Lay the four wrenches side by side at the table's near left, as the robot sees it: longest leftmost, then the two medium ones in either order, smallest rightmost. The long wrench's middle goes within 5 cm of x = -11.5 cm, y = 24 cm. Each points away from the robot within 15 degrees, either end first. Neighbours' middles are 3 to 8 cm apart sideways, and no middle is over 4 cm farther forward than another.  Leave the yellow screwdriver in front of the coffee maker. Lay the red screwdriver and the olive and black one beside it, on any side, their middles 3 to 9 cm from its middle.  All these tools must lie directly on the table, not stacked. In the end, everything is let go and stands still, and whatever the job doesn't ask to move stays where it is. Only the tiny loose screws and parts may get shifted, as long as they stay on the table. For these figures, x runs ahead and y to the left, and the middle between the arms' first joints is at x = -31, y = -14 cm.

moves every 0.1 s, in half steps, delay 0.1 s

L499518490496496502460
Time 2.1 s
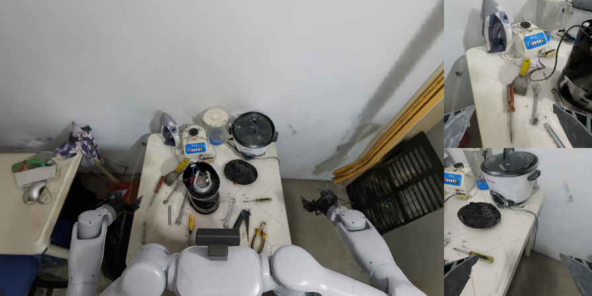C557 R594763359468557575592501539082e612684245 L396767360530558576593500464083e394722236

L500534480492490501460
L501568458482482501460
L500594444476476502477
L503610434472472504490
L505614430470470504500
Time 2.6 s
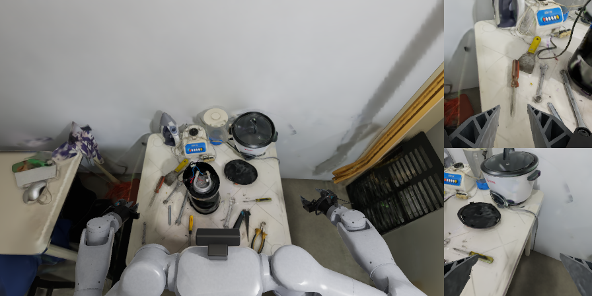C557 R594763359468557575592501539082e612684245 L394783351516570570598499479028e398724232

L507614428472472502500
L507614430472472502500
L505604436476474500500
L506592444482478501500
L503566458490488501500
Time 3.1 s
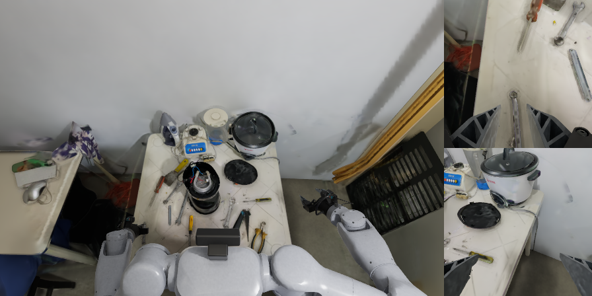C557 R594763359468557575592501539082e612684245 L394811334497585552600500505027e408730227

L506544470e502496494
L499522484e494492498
L499510490
hold
hold
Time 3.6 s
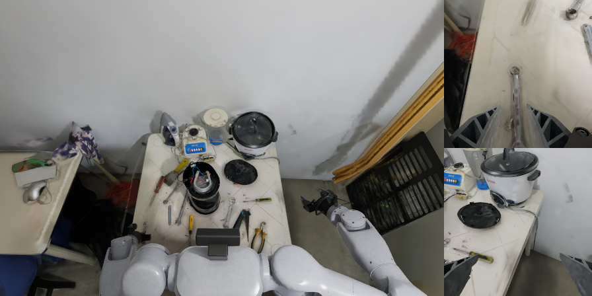C557 R594763359468557575592501539082e612684245 L395819329496587550600500508027e410732227

hold
L500512504500498500500
L499524510500494500500
L501526510500494498500
L503526508
L500516504
L500504502
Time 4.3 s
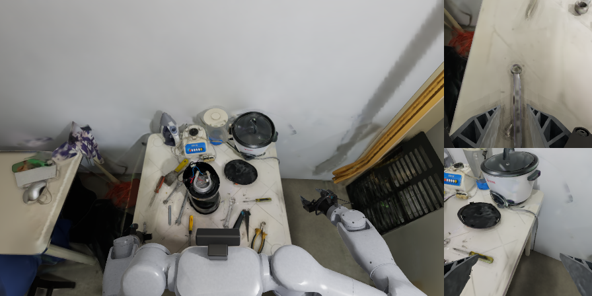C557 R594763359468557575592501539082e612684245 L395824330495587549599500511027e411734229

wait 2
L502502502
L502504502
L502506500
L502506500
L502506500
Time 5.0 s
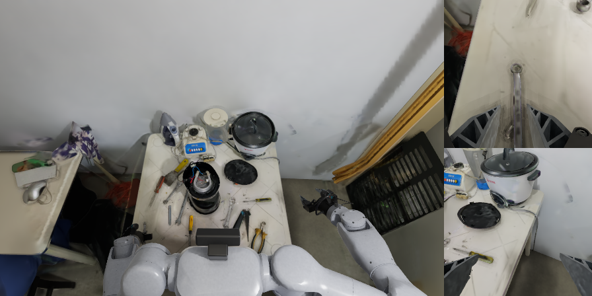C557 R594763359468557575592501539082e612684245 L394825330495587550599500511027e411735229

L500506502
L500508502
L502506500
L502506500
L500500500
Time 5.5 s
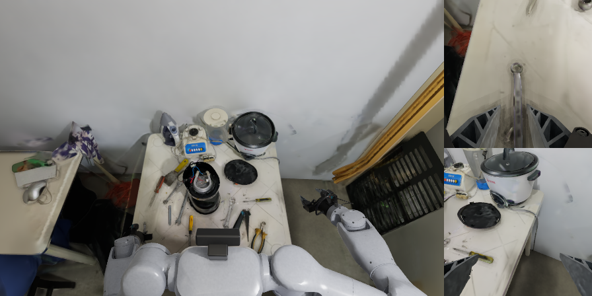C557 R594763359468557575592501539082e612684245 L394826331494586550599500511027e411735230

L500500500
hold
L500498500
hold
L500500500500500500473
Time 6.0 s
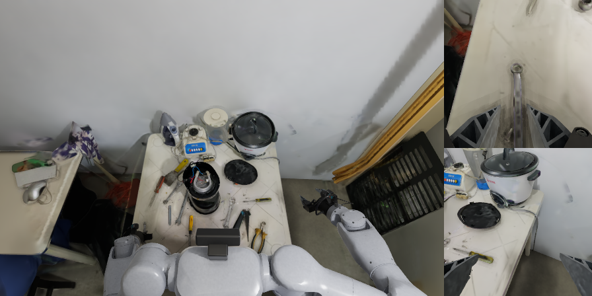C557 R594763359468557575592501539082e612684245 L394826331495587550599500511027e411735230

L500500500502500500473
L500500500502500500488
L500502496500500500492
L500484498500500500492
L500466498500500500492
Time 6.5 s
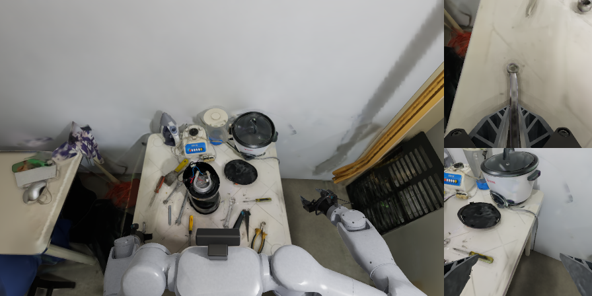C557 R594763359468557575592501539082e612684245 L394826331495586550599500511008e411735230

L500458502
L500460502
L498478502
L498492502
hold
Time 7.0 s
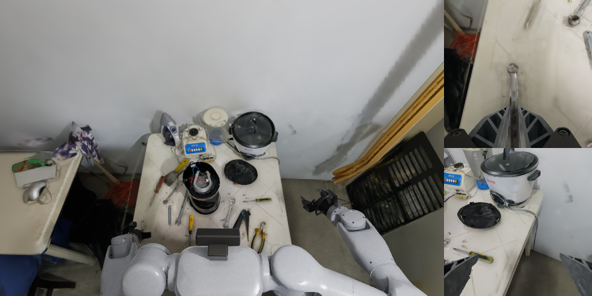C557 R594763359468557575592501539082e612684245 L395818331495586550599500511008e411733227

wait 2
L514492495
L531486492500502500492
L561482483500506500492
L586482474500510500492
L609492464500510498492
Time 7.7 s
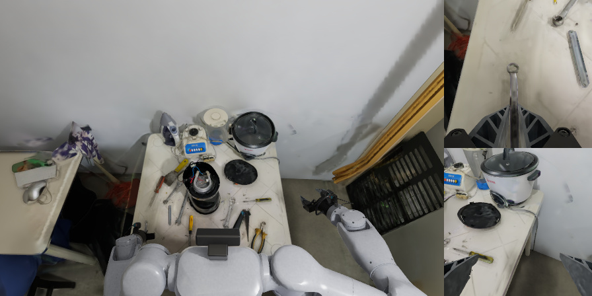C557 R594763359468557575592501539082e612684245 L403815328495586550600501508008e414731224

L617498463500510498492
L623502461498510498492e524484472
L619504465498510498492e522486478
L590524473500508496492
L561542483
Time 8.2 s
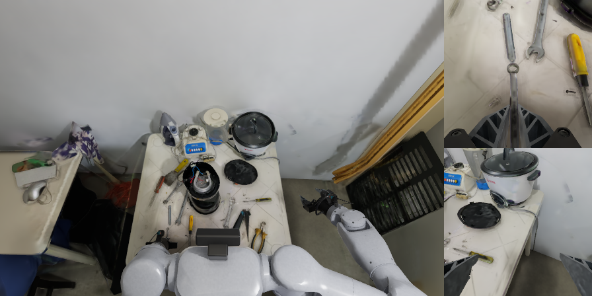C557 R594763359468557575592501539082e612684245 L430816320500586550600501499008e420728217

L527548488
L512542499
L500532502
L502524502
L502512504
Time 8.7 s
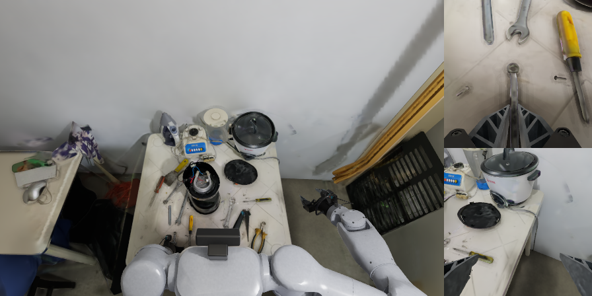C557 R594763359468557575592501539082e612684245 L435825318501586550600500499008e422731218

L504504504
L504500502
hold
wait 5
L500498502500502500526
L500498502500502500526
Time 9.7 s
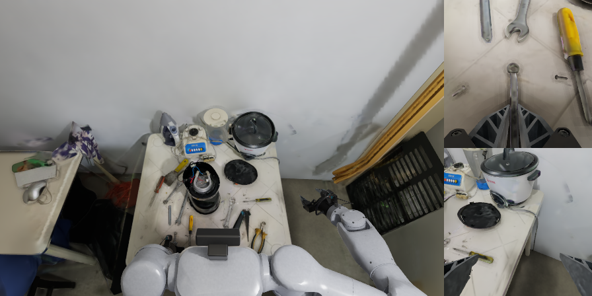C557 R594763359468557575592501539082e612684245 L436826318501586550600499499012e423732219

L500480506500500502518
L499462510
L505442542502504500500
L507432571504508500500
L509450615510514501500
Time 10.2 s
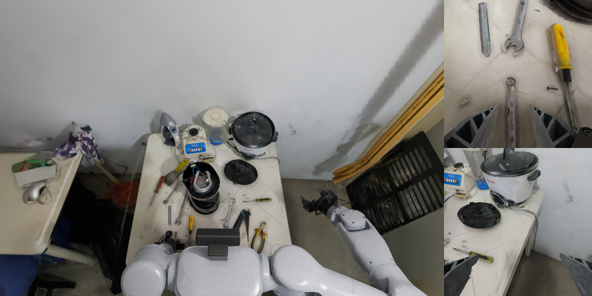C557 R594763359468557575592501539082e612684245 L437819323502587549600500496033e422733221

L514480633510518499500
L515496642510520499500
L513498639510520501500
L511516617508516501500e468534610
L509534595506510500500e477522595
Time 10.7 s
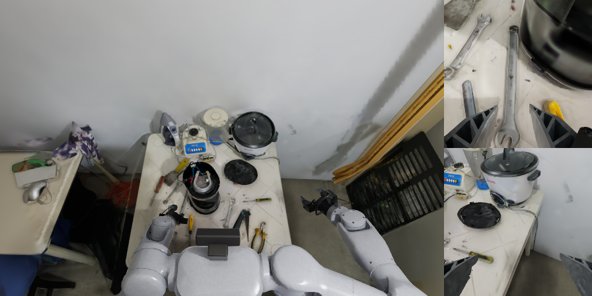C557 R594763359468557575592501539082e612684245 L441815355511583555598499481033e415747244

L502542556502506502500
L502538532
L499522512
L502506504
hold
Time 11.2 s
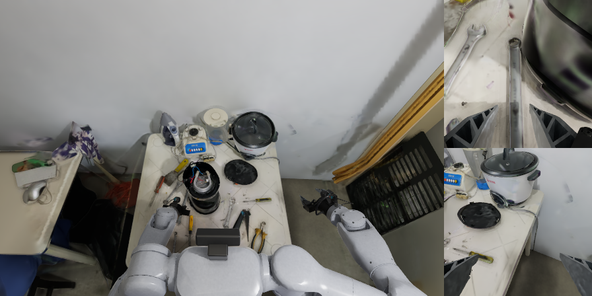C557 R594763359468557575592501539082e612684245 L442823366513582556597501477033e413750257

hold
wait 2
L500506498
L502510498
L504510500500498500500
L504510500
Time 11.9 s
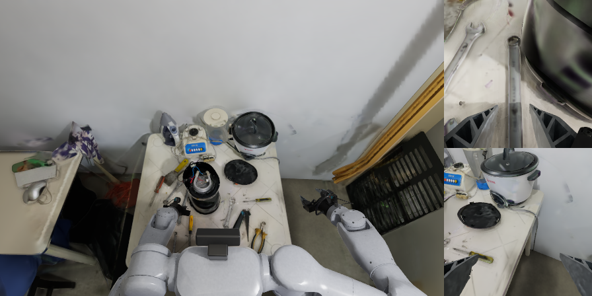C557 R594763359468557575592501539082e612684245 L442824366513582556597500478033e414751257

L502512500
L498510500
L500508500
L500506500
L500506500
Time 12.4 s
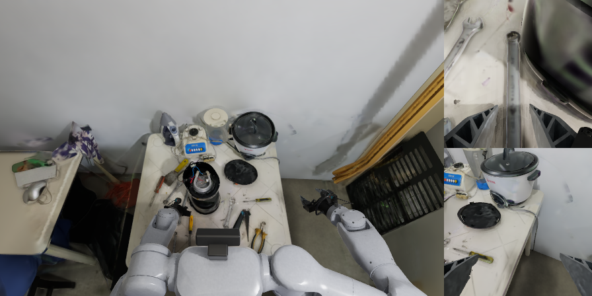C557 R594763359468557575592501539082e612684245 L443827366512582556598500478033e415751258

L500504502
L500504502
L500506500e490496505
L500506500e490496505
L496508498
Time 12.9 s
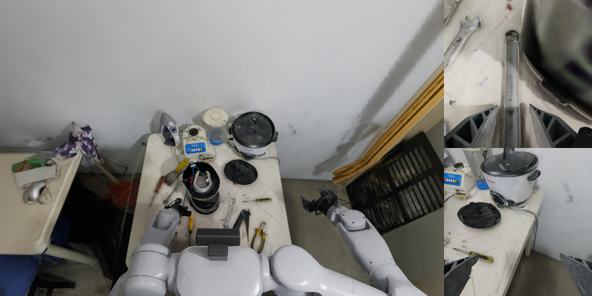C557 R594763359468557575592501539082e612684245 L443828366513581557598500478033e414751258

L500500500
L500500500500500500500
hold
hold
hold
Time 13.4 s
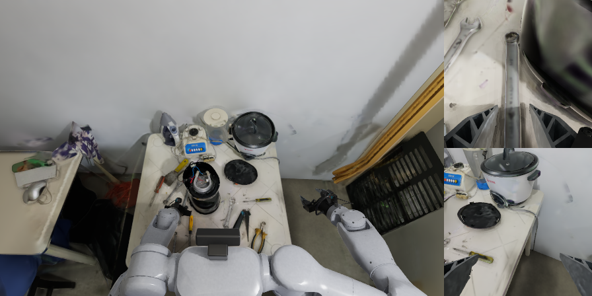C557 R594763359468557575592501539082e612684245 L443828367513581557598500478033e414751259

hold
L500502498500500500467
L500502498500500500467
L498502498500500500482
L498500498500500500484
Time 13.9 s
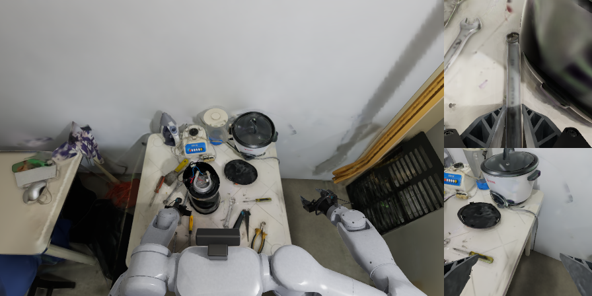C557 R594763359468557575592501539082e612684245 L443828367513581557598500478017e414751259

L498500498500500500484
L500502498500500500484
L500502500
hold
L492482497
L486466493
L482454497
L482456497
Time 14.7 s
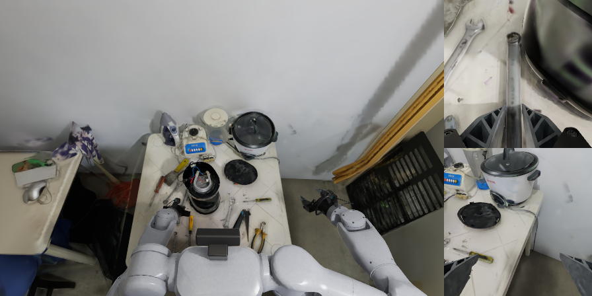C557 R594763359468557575592501539082e612684245 L442824365513582556598500478017e412750257

L490472501
L496488504
L500494504
L500494504
L500494506
L500494506
L500496504
L500496504
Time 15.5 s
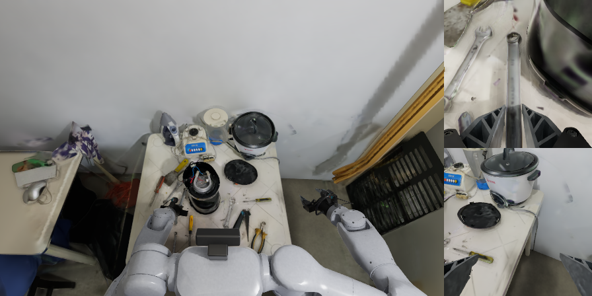C557 R594763359468557575592501539082e612684245 L440820364513581557598500478017e410748255

hold
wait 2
L491492489500498500490
L478486476
L454486444498494502490
L436484423498490502490
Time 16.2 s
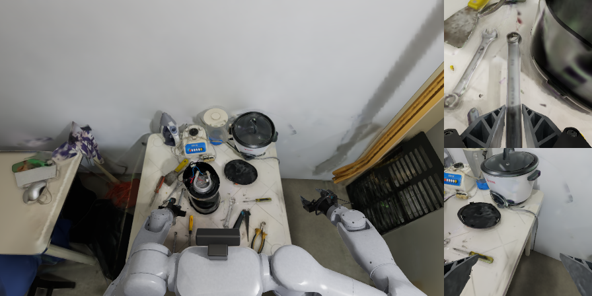C557 R594763359468557575592501539082e612684245 L437817362512581558598500480017e409745251

L423492406498488502490
L416498397498488500490
L414504391496488500490
L412504391496488502490
L416504391496488502490
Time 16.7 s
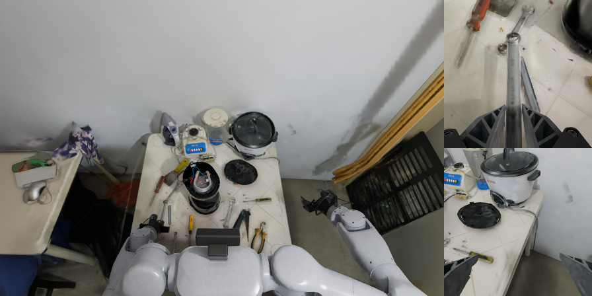C557 R594763359468557575592501539082e612684245 L417814339506580559599499490017e405731231

L416504391496488502490
L432522413496490502490
L449542434496492502490
L477550464
L491554481
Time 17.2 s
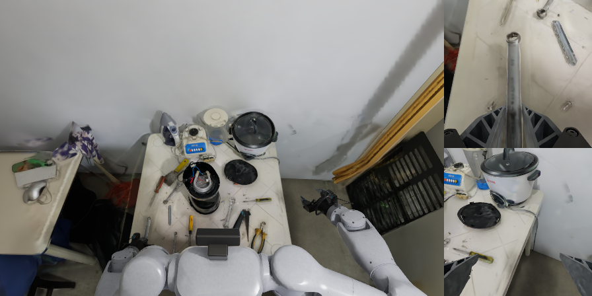C557 R594763359468557575592501539082e612684245 L400819320501581559600501497017e406719220

L502540496
L502528496
L500514498
L500506496
L500502496
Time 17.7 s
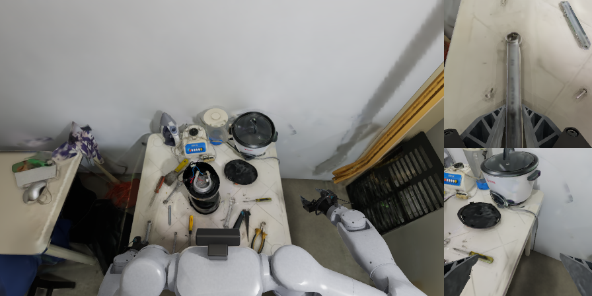C557 R594763359468557575592501539082e612684245 L400826319501581558600500498017e406723222

L500502496
L500502496
L500502496
L500502496
hold
L500502498500500500515
L500500498500500500515
L502482504500500500511
L503464508
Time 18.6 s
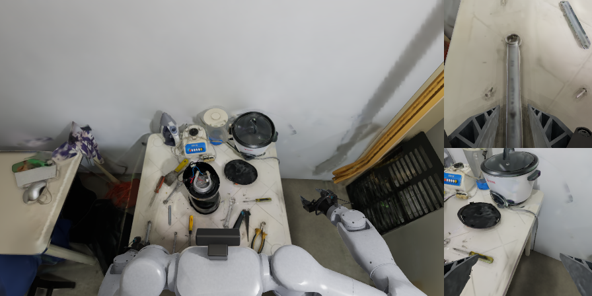C557 R594763359468557575592501539082e612684245 L400825319501581558600500498029e406723223

L515444539500506500500
L523432566498512500500
L534452605500522502500
L540480627500528504500
L546494634498530502500
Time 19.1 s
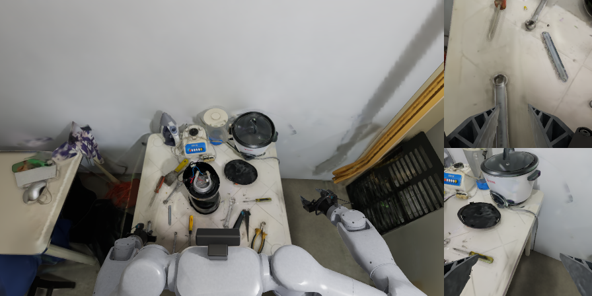C557 R594763359468557575592501539082e612684245 L406815333507583555599500487030e401723230

L546494636498532502500
L544496636498530504500
L542494636498530504500
L542496636498530502500
L538496635498528502500
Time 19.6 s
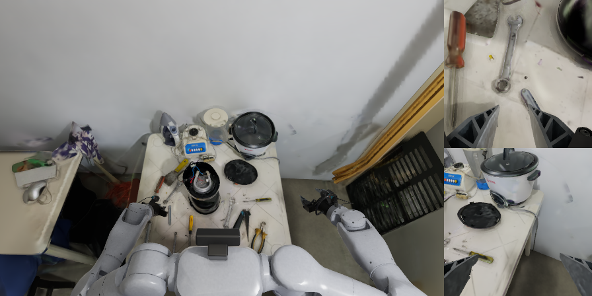C557 R594763359468557575592501539082e612684245 L419816365521586547592499460030e393734262

L531514615500520502500
L527530594502514502500
L520538556500506500500
L513532535
L505520514
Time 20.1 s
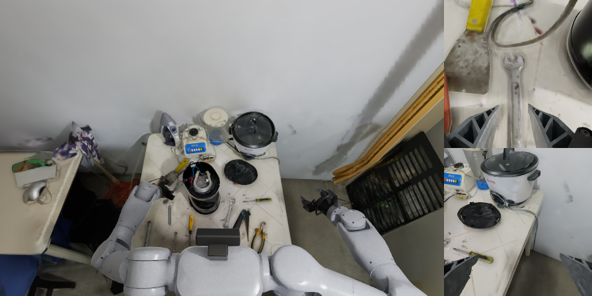C557 R594763359468557575592501539082e612684245 L425822387526586543586500448030e399739287

L504506504
L500498504
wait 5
L502508500
L506518498
L506520498
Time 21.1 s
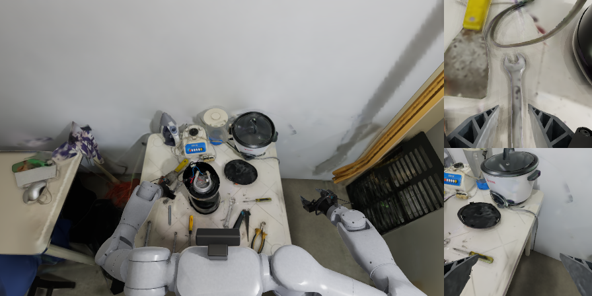C557 R594763359468557575592501539082e612684245 L426825388526586543586500448030e401740289

L502516498
L498508500
hold
hold
hold
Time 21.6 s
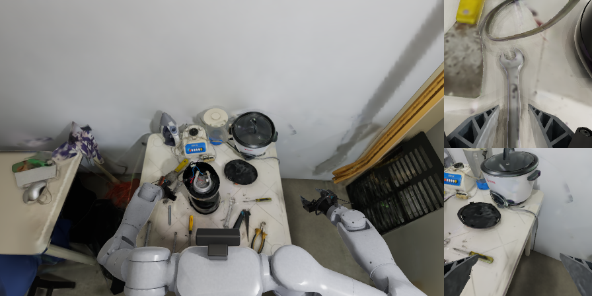C557 R594763359468557575592501539082e612684245 L427828388526586543586500448030e402741289

L500502500498498502470
L500500500498498502470
L502500500500500500484
L502500500500500500487
L500500498500500500487
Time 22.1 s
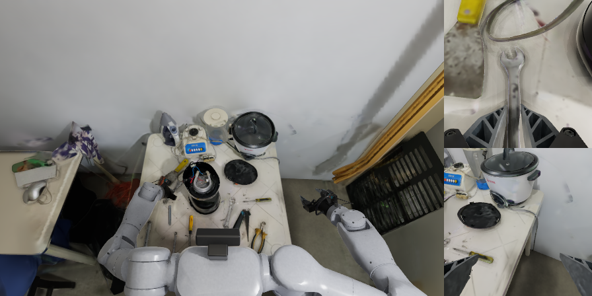C557 R594763359468557575592501539082e612684245 L427828388525587543586500449014e402741289

L500500498500500500487
hold
hold
L494488494
L491476487
L476468468
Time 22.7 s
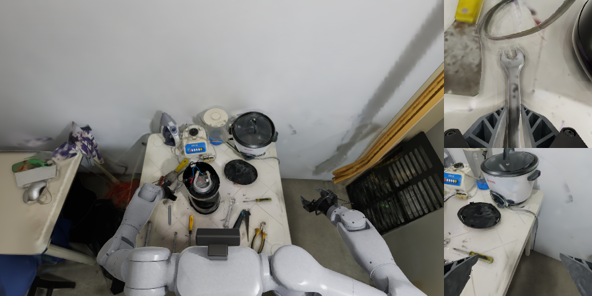C557 R594763359468557575592501539082e612684245 L427826387526587542586500449014e401740288

L464466449
L464476449
L473482462
L487490481
L492496495
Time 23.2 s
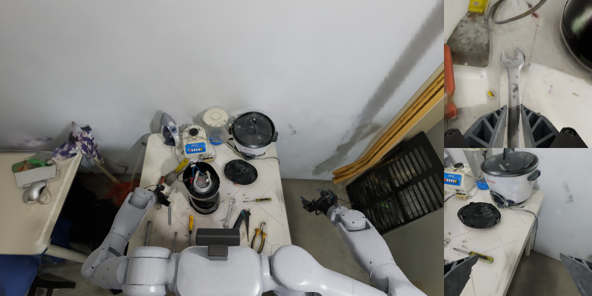C557 R594763359468557575592501539082e612684245 L420820377526587542586500449014e394736278

L500496502
L500496502
hold
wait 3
L501492484500496500490
L502486468500490500490
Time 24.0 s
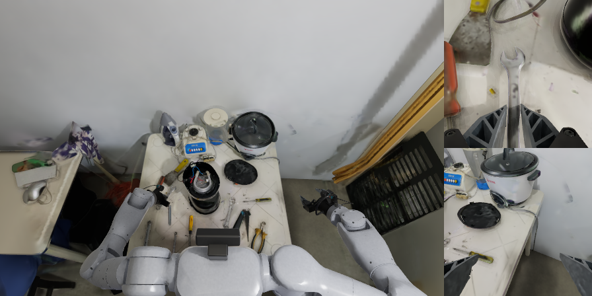C557 R594763359468557575592501539082e612684245 L420819376525587543586500449014e393735276

L507484430500484500490
L511482403500478500490
L513492377498474498490
L516498367498472498490
L519504361496470498490
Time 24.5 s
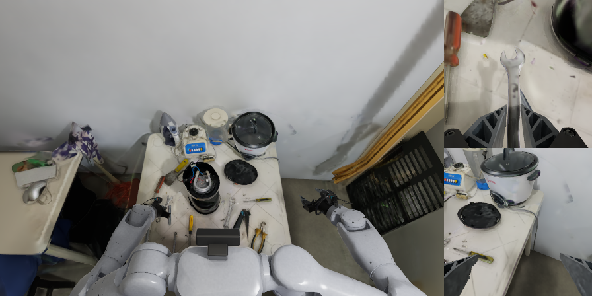C557 R594763359468557575592501539082e612684245 L421815356515586548595501467014e393732255

L518504363496470498490
L518504365498470498490e547458381
L516502365498470498490e553446390
L514522391496478498490
L510540421496482498490
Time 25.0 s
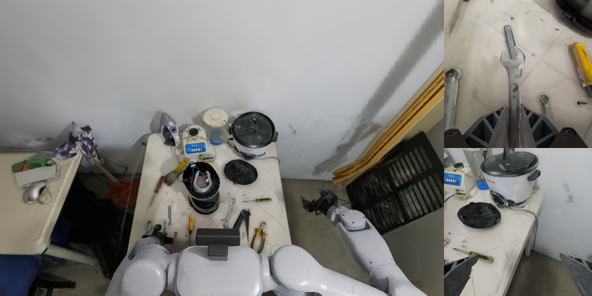C557 R594763359468557575592501539082e612684245 L424815324503586551600501493014e403724226

L505548458498490498490
L506552480
L502538498
L504526502
L502512502
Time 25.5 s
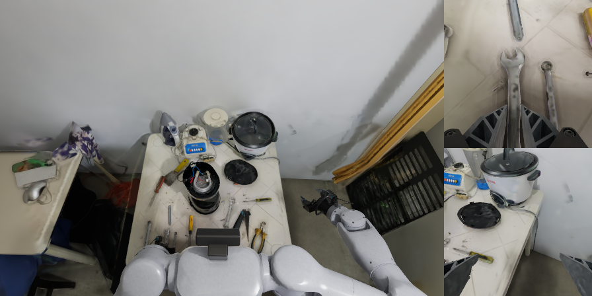C557 R594763359468557575592501539082e612684245 L425825316500587550600500499014e408724222

L502504500
hold
hold
hold
L502500500500500500528
L502500502500500500528
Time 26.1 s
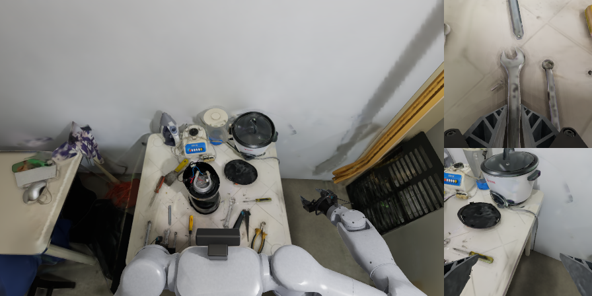C557 R594763359468557575592501539082e612684245 L425826317500587550600500499017e408725222

L502484506500500500521
L499468508
L490446531500502500500
L484432553500504502500
L475448594502510502500
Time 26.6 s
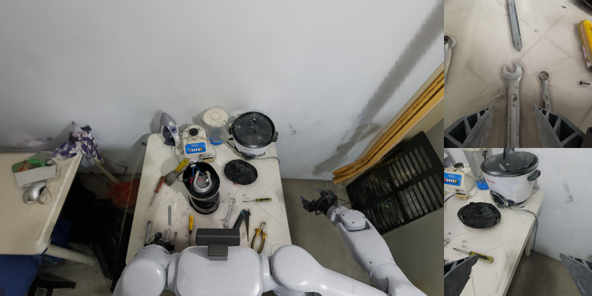C557 R594763359468557575592501539082e612684245 L425819320501587549600499498041e407725224

L471476618502514500500
L462488631504514502500
L466494630504514502500
L466496630504514502500
L464494628502514502500
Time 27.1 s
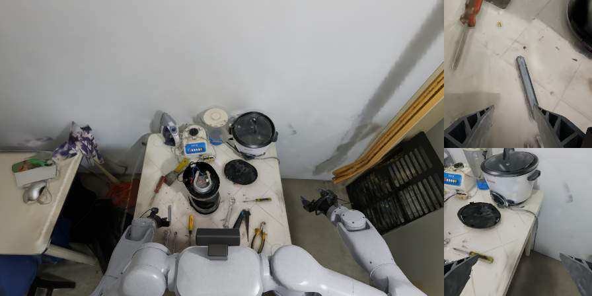C557 R594763359468557575592501539082e612684245 L418815349508587549599499487041e398733245

L464494628502514502500e467500624
L464494628502512502500e475494624
L462494626502512504500
L462494628502512504500
L467502618502510502500
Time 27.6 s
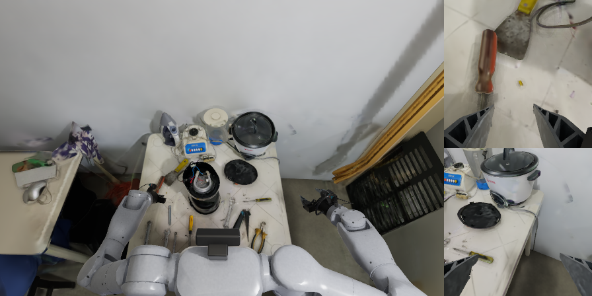C557 R594763359468557575592501539082e612684245 L411815380513587547597499474041e393735275

L472508606502508500500
L483516571
L489518545
L497514518
L500504506
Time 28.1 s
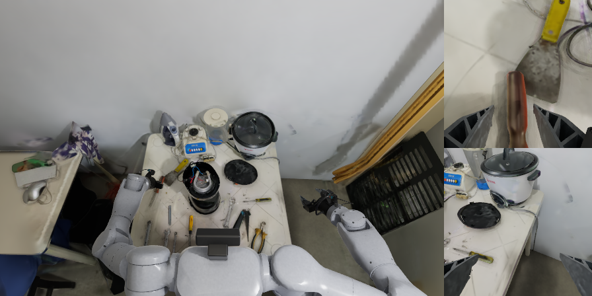C557 R594763359468557575592501539082e612684245 L406819398515587548595500469041e399735295

hold
hold
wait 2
L503510492
L503520484500496500500
L503534484
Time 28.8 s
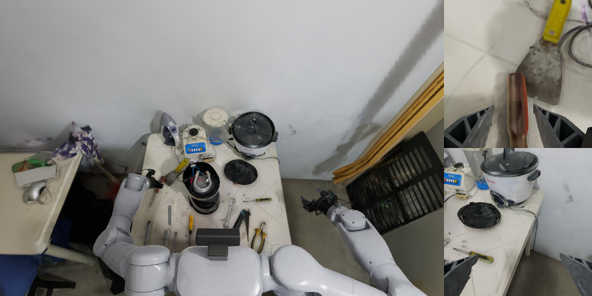C557 R594763359468557575592501539082e612684245 L405820398515586548595500470041e399735296

L505538490
L500532494
L500520498
L500508502
hold
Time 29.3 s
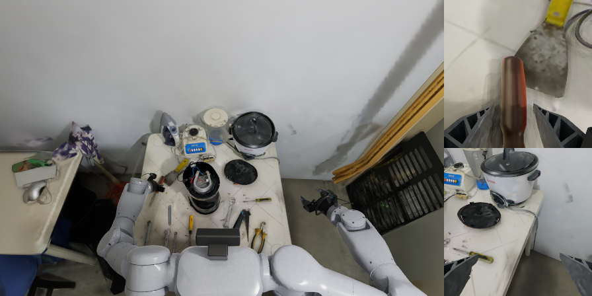C557 R594763359468557575592501539082e612684245 L406827397515587548596500471041e402738296

hold
hold
hold
L500500500500500500460
L500500500500500500460
L500500500500500500472
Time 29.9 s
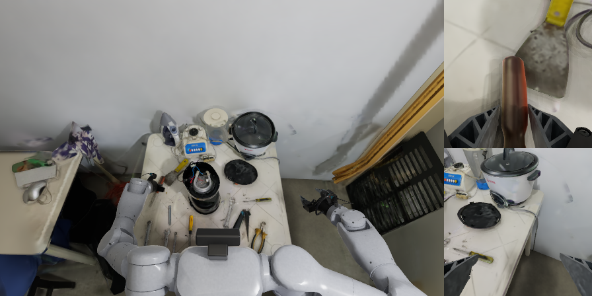C557 R594763359468557575592501539082e612684245 L406827397515587548596500471029e402738296

L500500500500500500472
L500500500500500500472
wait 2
L500482500
L500466500
L494458502
L494462500
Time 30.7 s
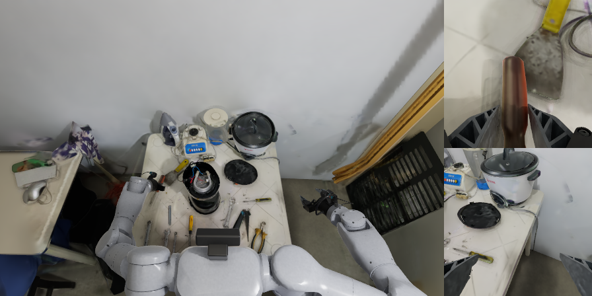C557 R594763359468557575592501539082e612684245 L407823397515587547596499471029e400737295

L494478500
L496492500
L496500498
L496500498
L496500498
L496498498
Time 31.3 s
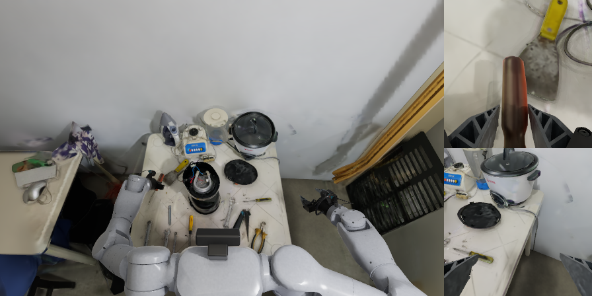C557 R594763359468557575592501539082e612684245 L407819397515587548596500471029e398736293

hold
hold
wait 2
L509494487500496500490
L518488473500492500490
L540484443500486500490
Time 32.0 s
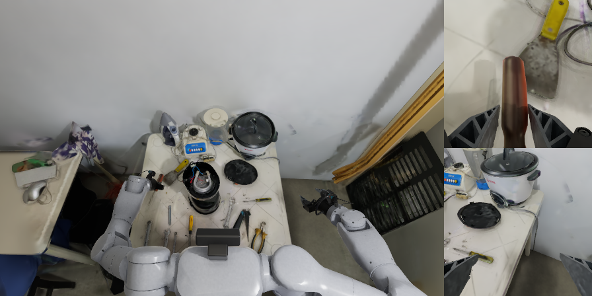C557 R594763359468557575592501539082e612684245 L407818395513587548596500473029e398737290

L556482420500480500490
L574494399500478498490
L580502392500476496490
L585506386498474496490e544532395
L583504390498474496490e548522399
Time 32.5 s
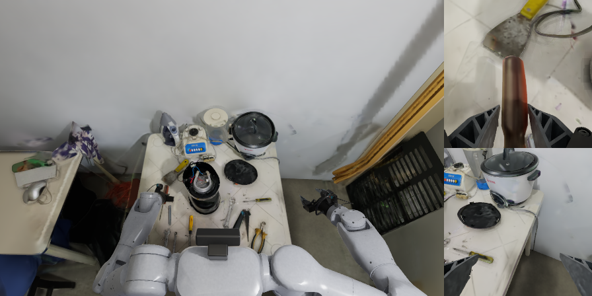C557 R594763359468557575592501539082e612684245 L421815374501587550600502495029e404745267

L582502392500476496490
L582504392500474496490
L565522413498480496490
L553540436498486496490e523496462
L525548466498492498490e499496492
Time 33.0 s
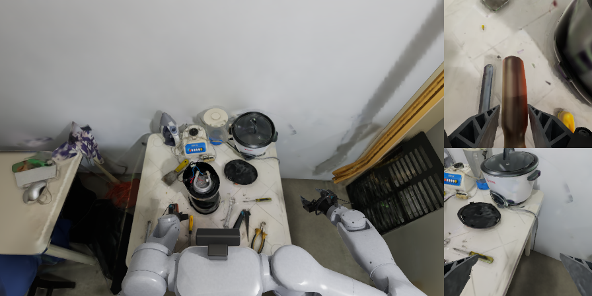C557 R594763359468557575592501539082e612684245 L438817350491586550599500516029e417749246

L513552485
L498538498
L502524502
L502512502
L502504502
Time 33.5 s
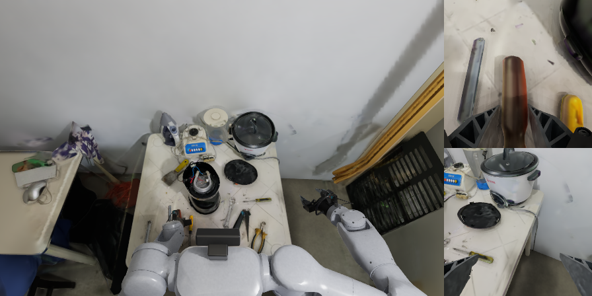C557 R594763359468557575592501539082e612684245 L440827346491587549598500518029e417749245

L502500502
L502498504
L502498504
hold
hold
hold
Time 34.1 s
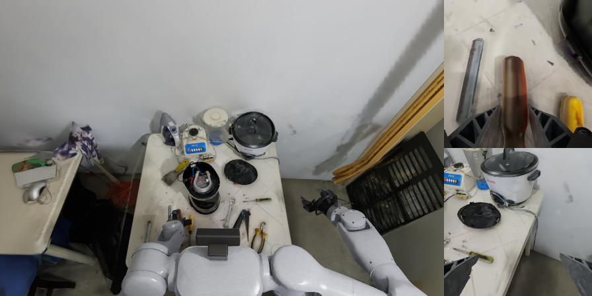C557 R594763359468557575592501539082e612684245 L440827347491587549598500518029e417749246

hold
L502500500500502500514
L500500500500500500511
L502480498500500502508
L504462496
L531440488498506498500
L548426480496514500500
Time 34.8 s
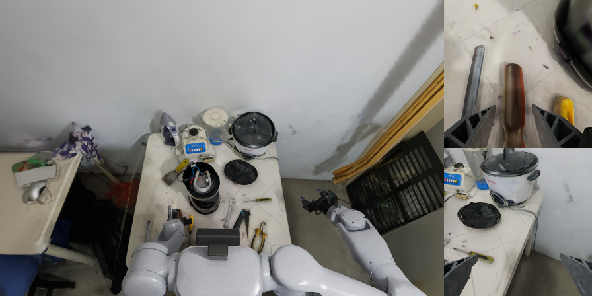C557 R594763359468557575592501539082e612684245 L441821346491587548599501517038e416748246

L583452468492534499500
L610488454486552499500e461492533
L620504457482558501500e461502561
L619506467484558503500
L625508493490538501500
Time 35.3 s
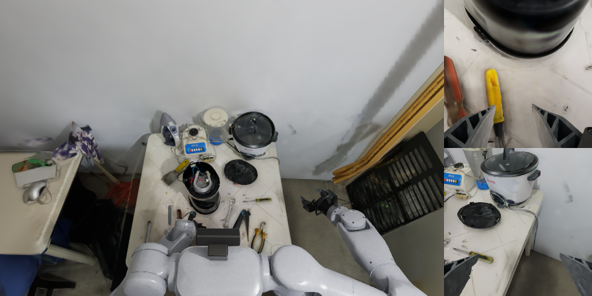C557 R594763359468557575592501539082e612684245 L465815336507593537598501478038e414749251

L627508512494516500500
L629506540498500498500
L628506558500490498500e611540575
L610516558500488496500e590524579
L588526559500492498500
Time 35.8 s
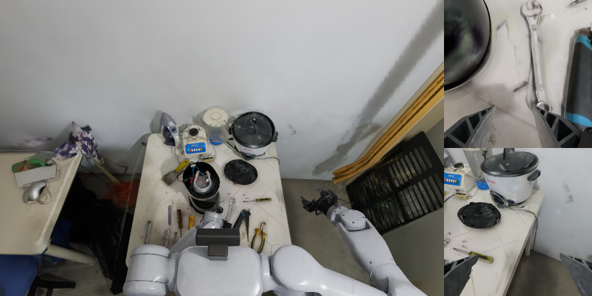C557 R594763359468557575592501539082e612684245 L496818343509594533596500472038e431758269

L551532544
L534526533e512494557
L511516515e493494538
L497504510
hold
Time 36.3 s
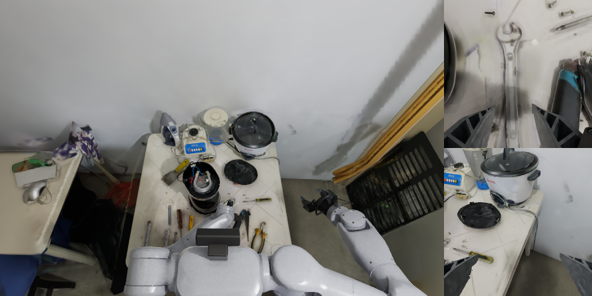C557 R594763359468557575592501539082e612684245 L506824352509594533597500475038e439759282

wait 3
L498506498500498500493
L498510500500496500493
L496512500500496500500
L498512498e485494519
L500512496500498500500e484494525
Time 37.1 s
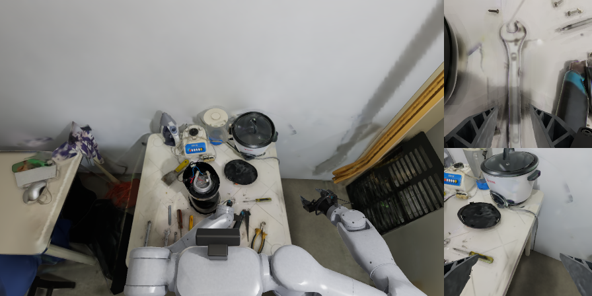C557 R594763359468557575592501539082e612684245 L505825352508594533597499477032e439759283

L494510504
L498508502
L498506500
L498506500
L500506500e491494517
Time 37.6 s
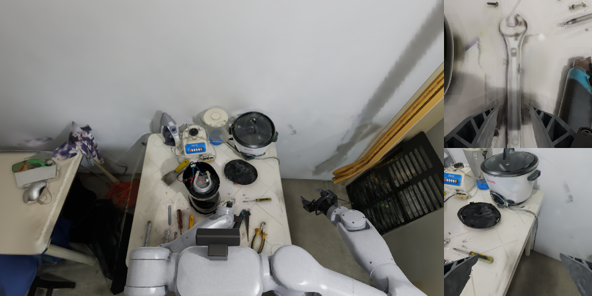C557 R594763359468557575592501539082e612684245 L505828352508594533598500478032e437758285

L500500500
L500500500500500500500
hold
hold
hold
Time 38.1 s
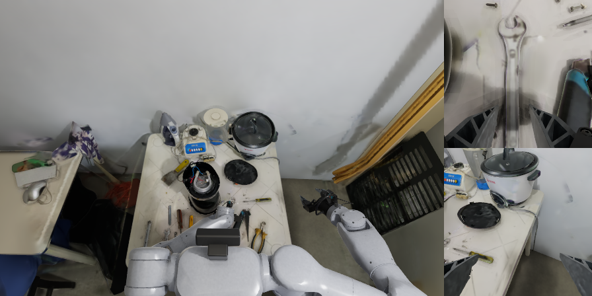C557 R594763359468557575592501539082e612684245 L505828352508594534598499478032e436757287

hold
L500500498500500500468
L500500498500500500468
L500502498500500500484
L500502498500500500485
L500500498500500500485
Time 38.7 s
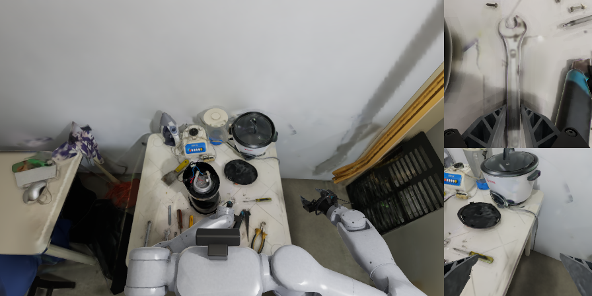C557 R594763359468557575592501539082e612684245 L505828352508594534598499478015e435757287

L500500500500500500485
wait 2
L500484500
L500466500
L502458504
L502458504
L502476504
L504490504e495496512
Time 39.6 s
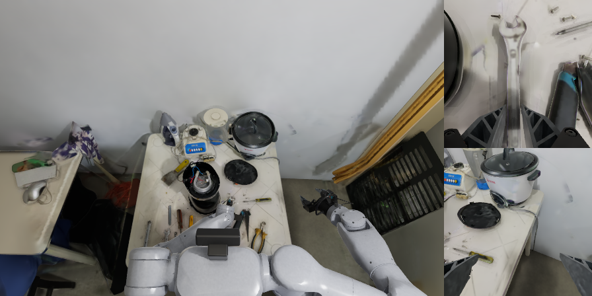C557 R594763359468557575592501539082e612684245 L505821352508594533598499478015e435757286

L502496502e495496512
L497496508
L500494506
L500494506
L500496504
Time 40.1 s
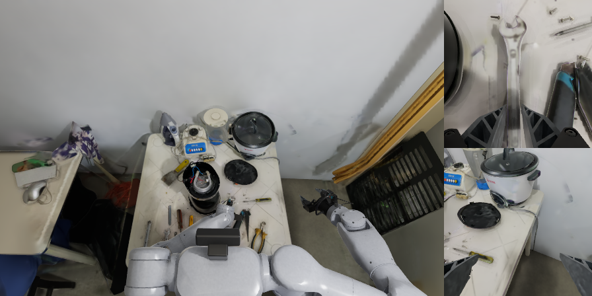C557 R594763359468557575592501539082e612684245 L505820351508594533598499478015e434757287

hold
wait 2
L495494486500502500490
L492488469500504500490
L474484440498510500490
L460480417498514500490
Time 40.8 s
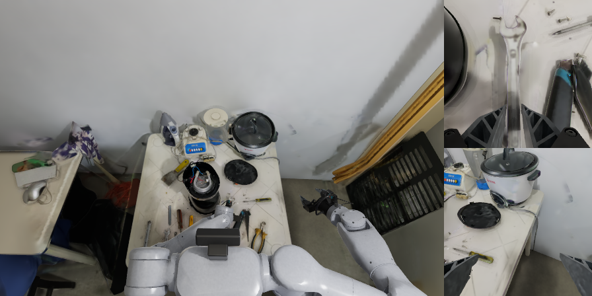C557 R594763359468557575592501539082e612684245 L504817348509594534597499476015e430756285

L433486409498516502490
L419492408498516502490e387456461
L400498418500516502490e374434470
L393502426500520504490
L382504441498504504490
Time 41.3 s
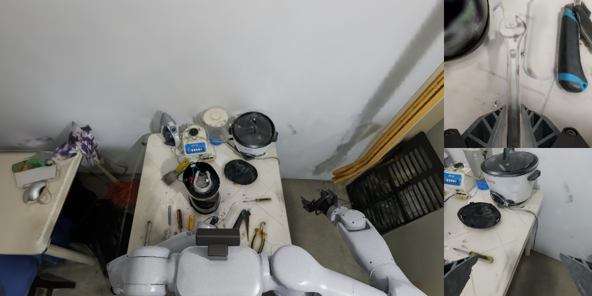C557 R594763359468557575592501539082e612684245 L485814328514593533593499463015e406746275

L379504451498490502490
L372504464500484502490
L372504468498482504490
L369504476498482504490
L371504480498482502490
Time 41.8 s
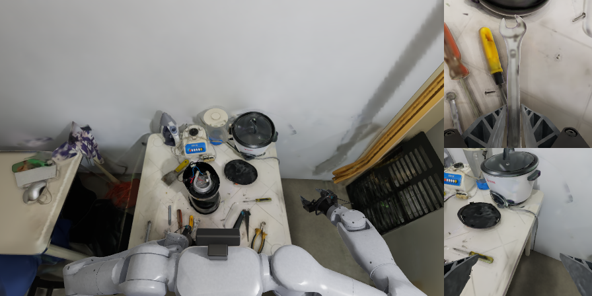C557 R594763359468557575592501539082e612684245 L455814319511594534596498473015e384720269

L367504482498480504490e464386503
L365504482498480504490e475390514
L369506480498480504490
L369506482498480506490
L403526485498486504490
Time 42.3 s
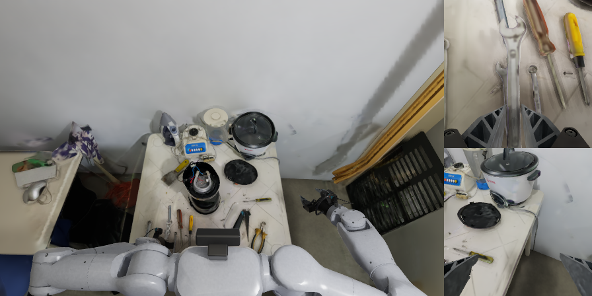C557 R594763359468557575592501539082e612684245 L424814316505593535600497493015e376695272

L433544487498492504490
L471550488
L491546491
L502536494
L500526496
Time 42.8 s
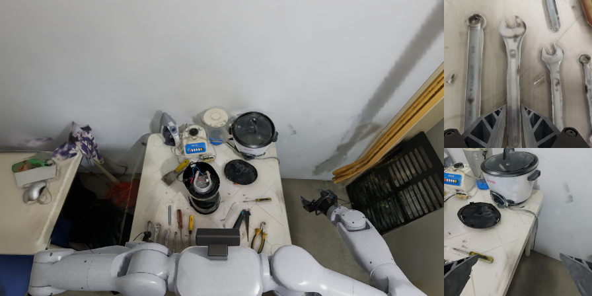C557 R594763359468557575592501539082e612684245 L412824315501594535600499498015e376695271

L502514498
L502506498
L500502498
hold
hold
R494510502496494496460 L500500498500500500514
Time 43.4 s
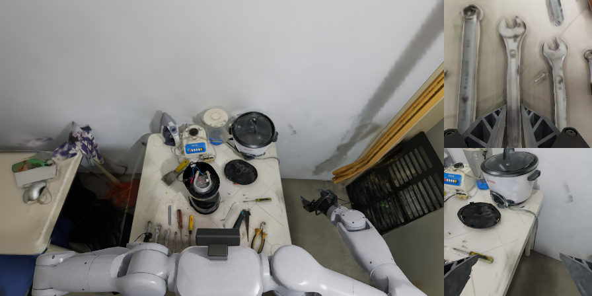C557 R594763359468557575592501539082e612684246 L412826315501594534600499498015e376698270

R486518503495488490460 L500500498500500500513
R471534510490478479468 L500484498500500500510
R461548513484470473486 L500468498
R451554516480464470495 L490438499500502500500
R446560518478462466500 L484416501502506500500
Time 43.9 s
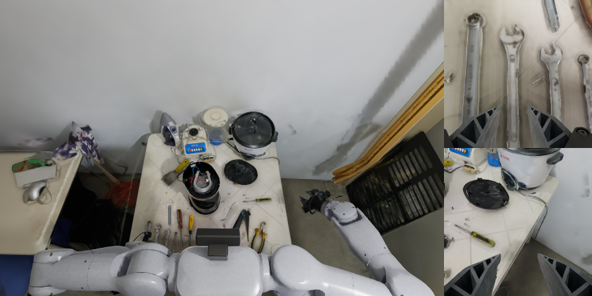C557 R589772360467571563583490555037e614686254 L412821315502594535600498499027e376692272

R444560520480460466500 L462402505510518501500
R440562520480458468500 L447400506516528501500
R442562518480460466500 L436410503516528505500
R440562520480460466500 L442420504514524503500
R438560519478460468500 L458444503510518503500
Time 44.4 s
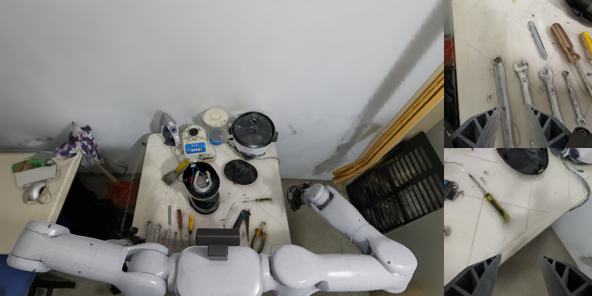C557 R577788363476590536553481582036e615692277 L403797317511588545598498480027e381664283

R438560519478460466500 L466464503506512502500
R438560521480458466500 L484482501e511482513
R438562519478458468500 L490494501e505494510
R436564521478460466500
R434568523481458464500
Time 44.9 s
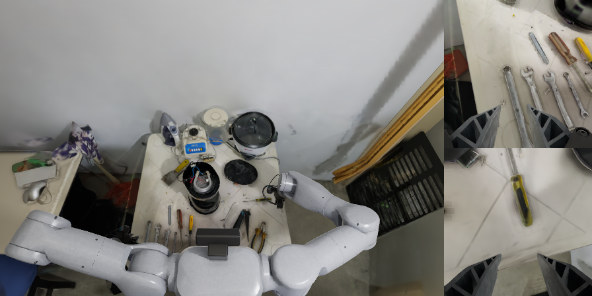C557 R565805367499599511516489598036e605700305 L398791318514587548596499473027e386656286

R436562521484464471500
R444554520486470477500
R457544513491484487500
R465536509498494496500
R484522503
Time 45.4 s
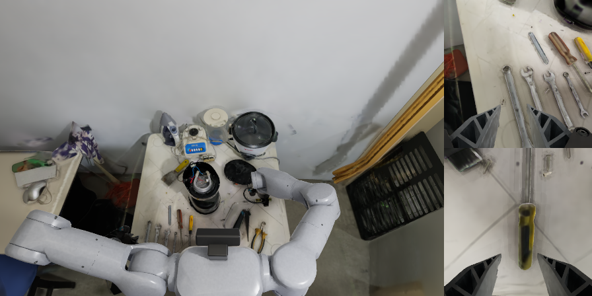C557 R553818372517599502491500600036e585707326 L398791318514587548596499473027e386656286

R492508497
hold
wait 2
R505508508
R513514515
R511522511
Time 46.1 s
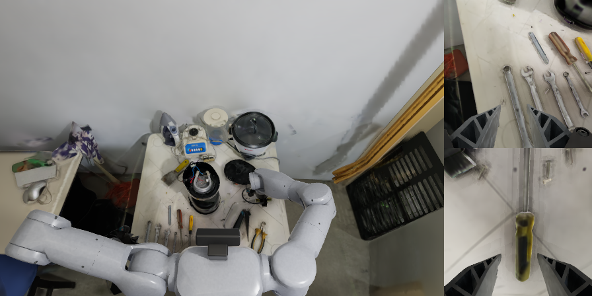C557 R552821373517599502490500600036e582709327 L398791318514587548596500473027e386656286

R506530504
R500528498
R500520498
R500510498
hold
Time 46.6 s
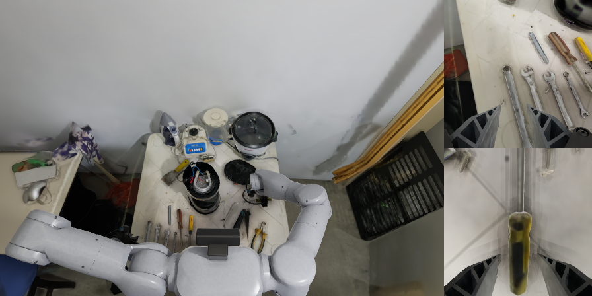C557 R553826374517598502490500600036e580712327 L398791318514587548596499473027e386656286

hold
hold
R500500500500500500464
R500500500500500500464
R500500500500500500479
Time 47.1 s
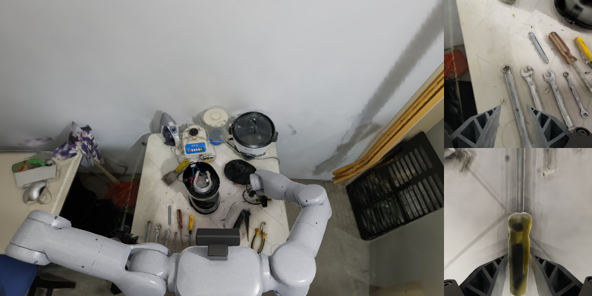C557 R553826373517598502490500600021e580712327 L398791318514587548596499473027e386656286

R500500500500500500480
R500500500500500500480
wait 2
R500484500
R500466500
R502458504
R504458504
R504474502
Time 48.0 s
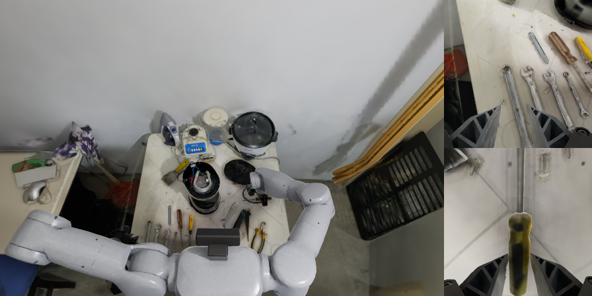C557 R553821373517599502490500600021e582709327 L398791318514587548596499473027e386656286

R504490502
R504498500
hold
hold
hold
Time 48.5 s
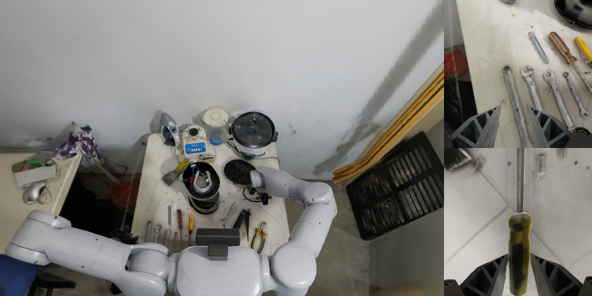C557 R553818374517598502490500600021e583707327 L398791318514587548596499473027e386656286

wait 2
R486492493500492500490
R471486486500484500490
R442482466500470500490
R422480450500458500490
R403486432498450502490
R401494424500448502490
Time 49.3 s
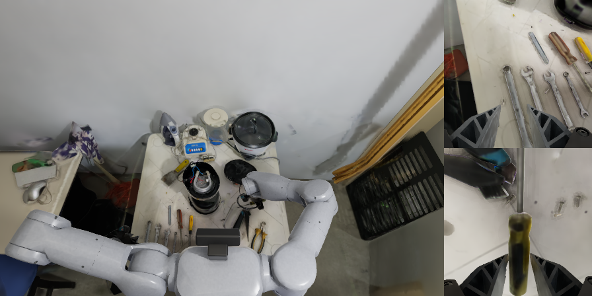C557 R541815365517598506466500594021e581704329 L398791318514587548596499473027e386656286

R398500418500446502490
R396500416498446502490
R389500425498444500490
R385500433500444500490
R376500444500442502490
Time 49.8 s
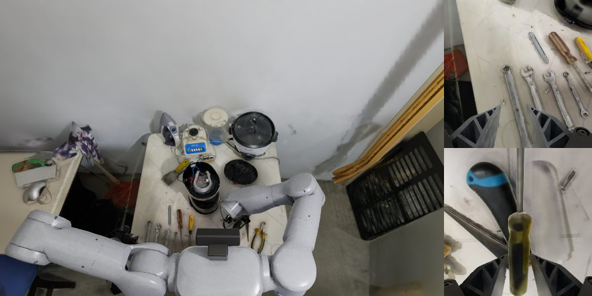C557 R516815347512598513427500568021e569703334 L398791318514587548596499473027e386656286

R373502450498442500490
R372500464500444500490
R370500472502444502490
R369502478502446500490
R371502480500448500490
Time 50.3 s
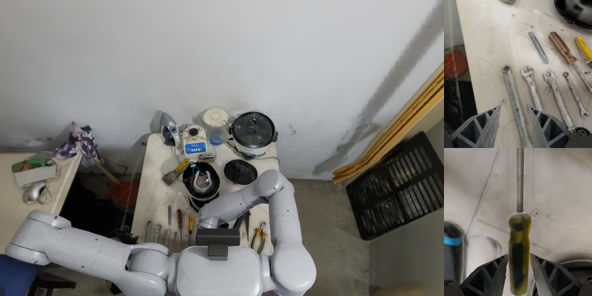C557 R485815337504599516403500524021e543704339 L398791318514587548596499473027e386656286

R401520482500462502490
R433538487502474500490
R469548490500488500490
R485546491
R498538496
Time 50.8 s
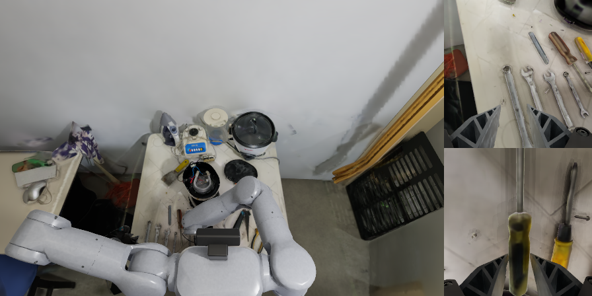C557 R468822335500598518400500499021e526709335 L398791318514587548596499473027e386656286

R496526496e503534490
R496512496e507524492
R499506492
hold
hold
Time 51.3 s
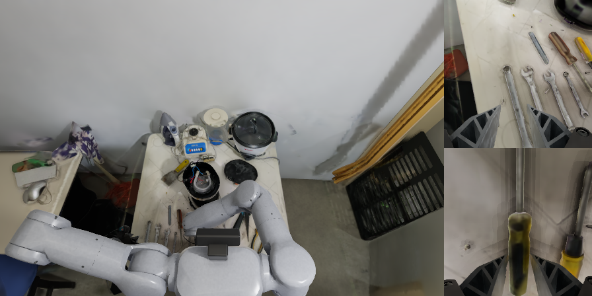C557 R468826334500598517400500499021e526713334 L398791318514587548596499473027e386656286

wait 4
R498500500500500500514
R498500500500500500513
R500482500500500500511
R500464500
R508432503
R516408503e538446525
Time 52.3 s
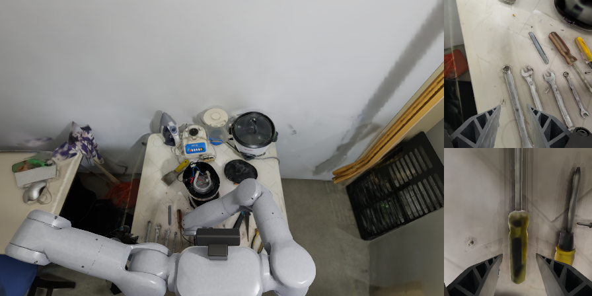C557 R468821333500599517400500499033e528710335 L398791318514587548596499473027e386656286

R534404507e554440524
R548412506
R544438507
R530458506
R516480503
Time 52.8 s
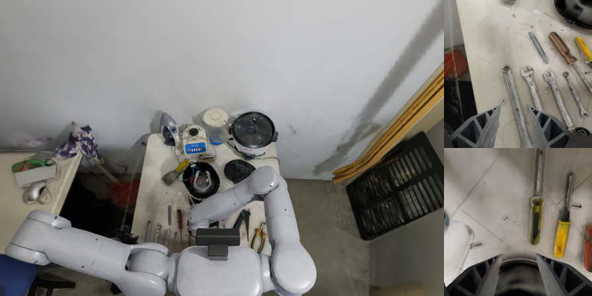C557 R476802333500599517400500499033e539698340 L398791318514587548596499473027e386656286

R506492502
hold
hold
hold
hold
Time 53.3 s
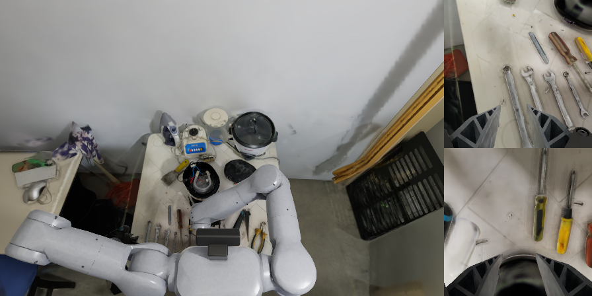C557 R477800334500599517400500499033e541696340 L398791318514587548596499473027e386656286

hold
hold
hold
hold
hold
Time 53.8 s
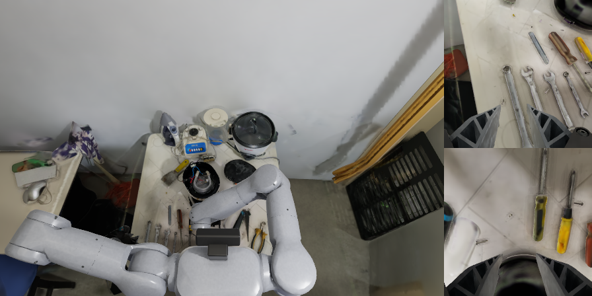C557 R477800334500598517400500499033e541696340 L398791318514587548596499473027e386656286

hold
hold
hold
hold
hold
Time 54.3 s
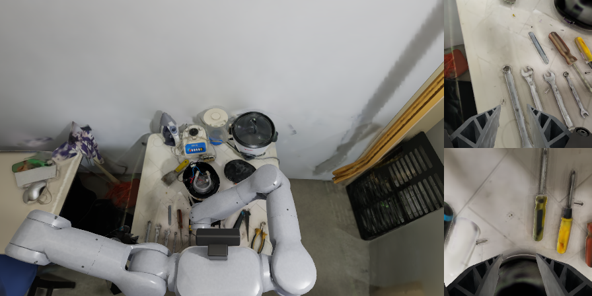C557 R477800334500598517400500499033e541696340 L398791318514587548596499473027e386656286

done
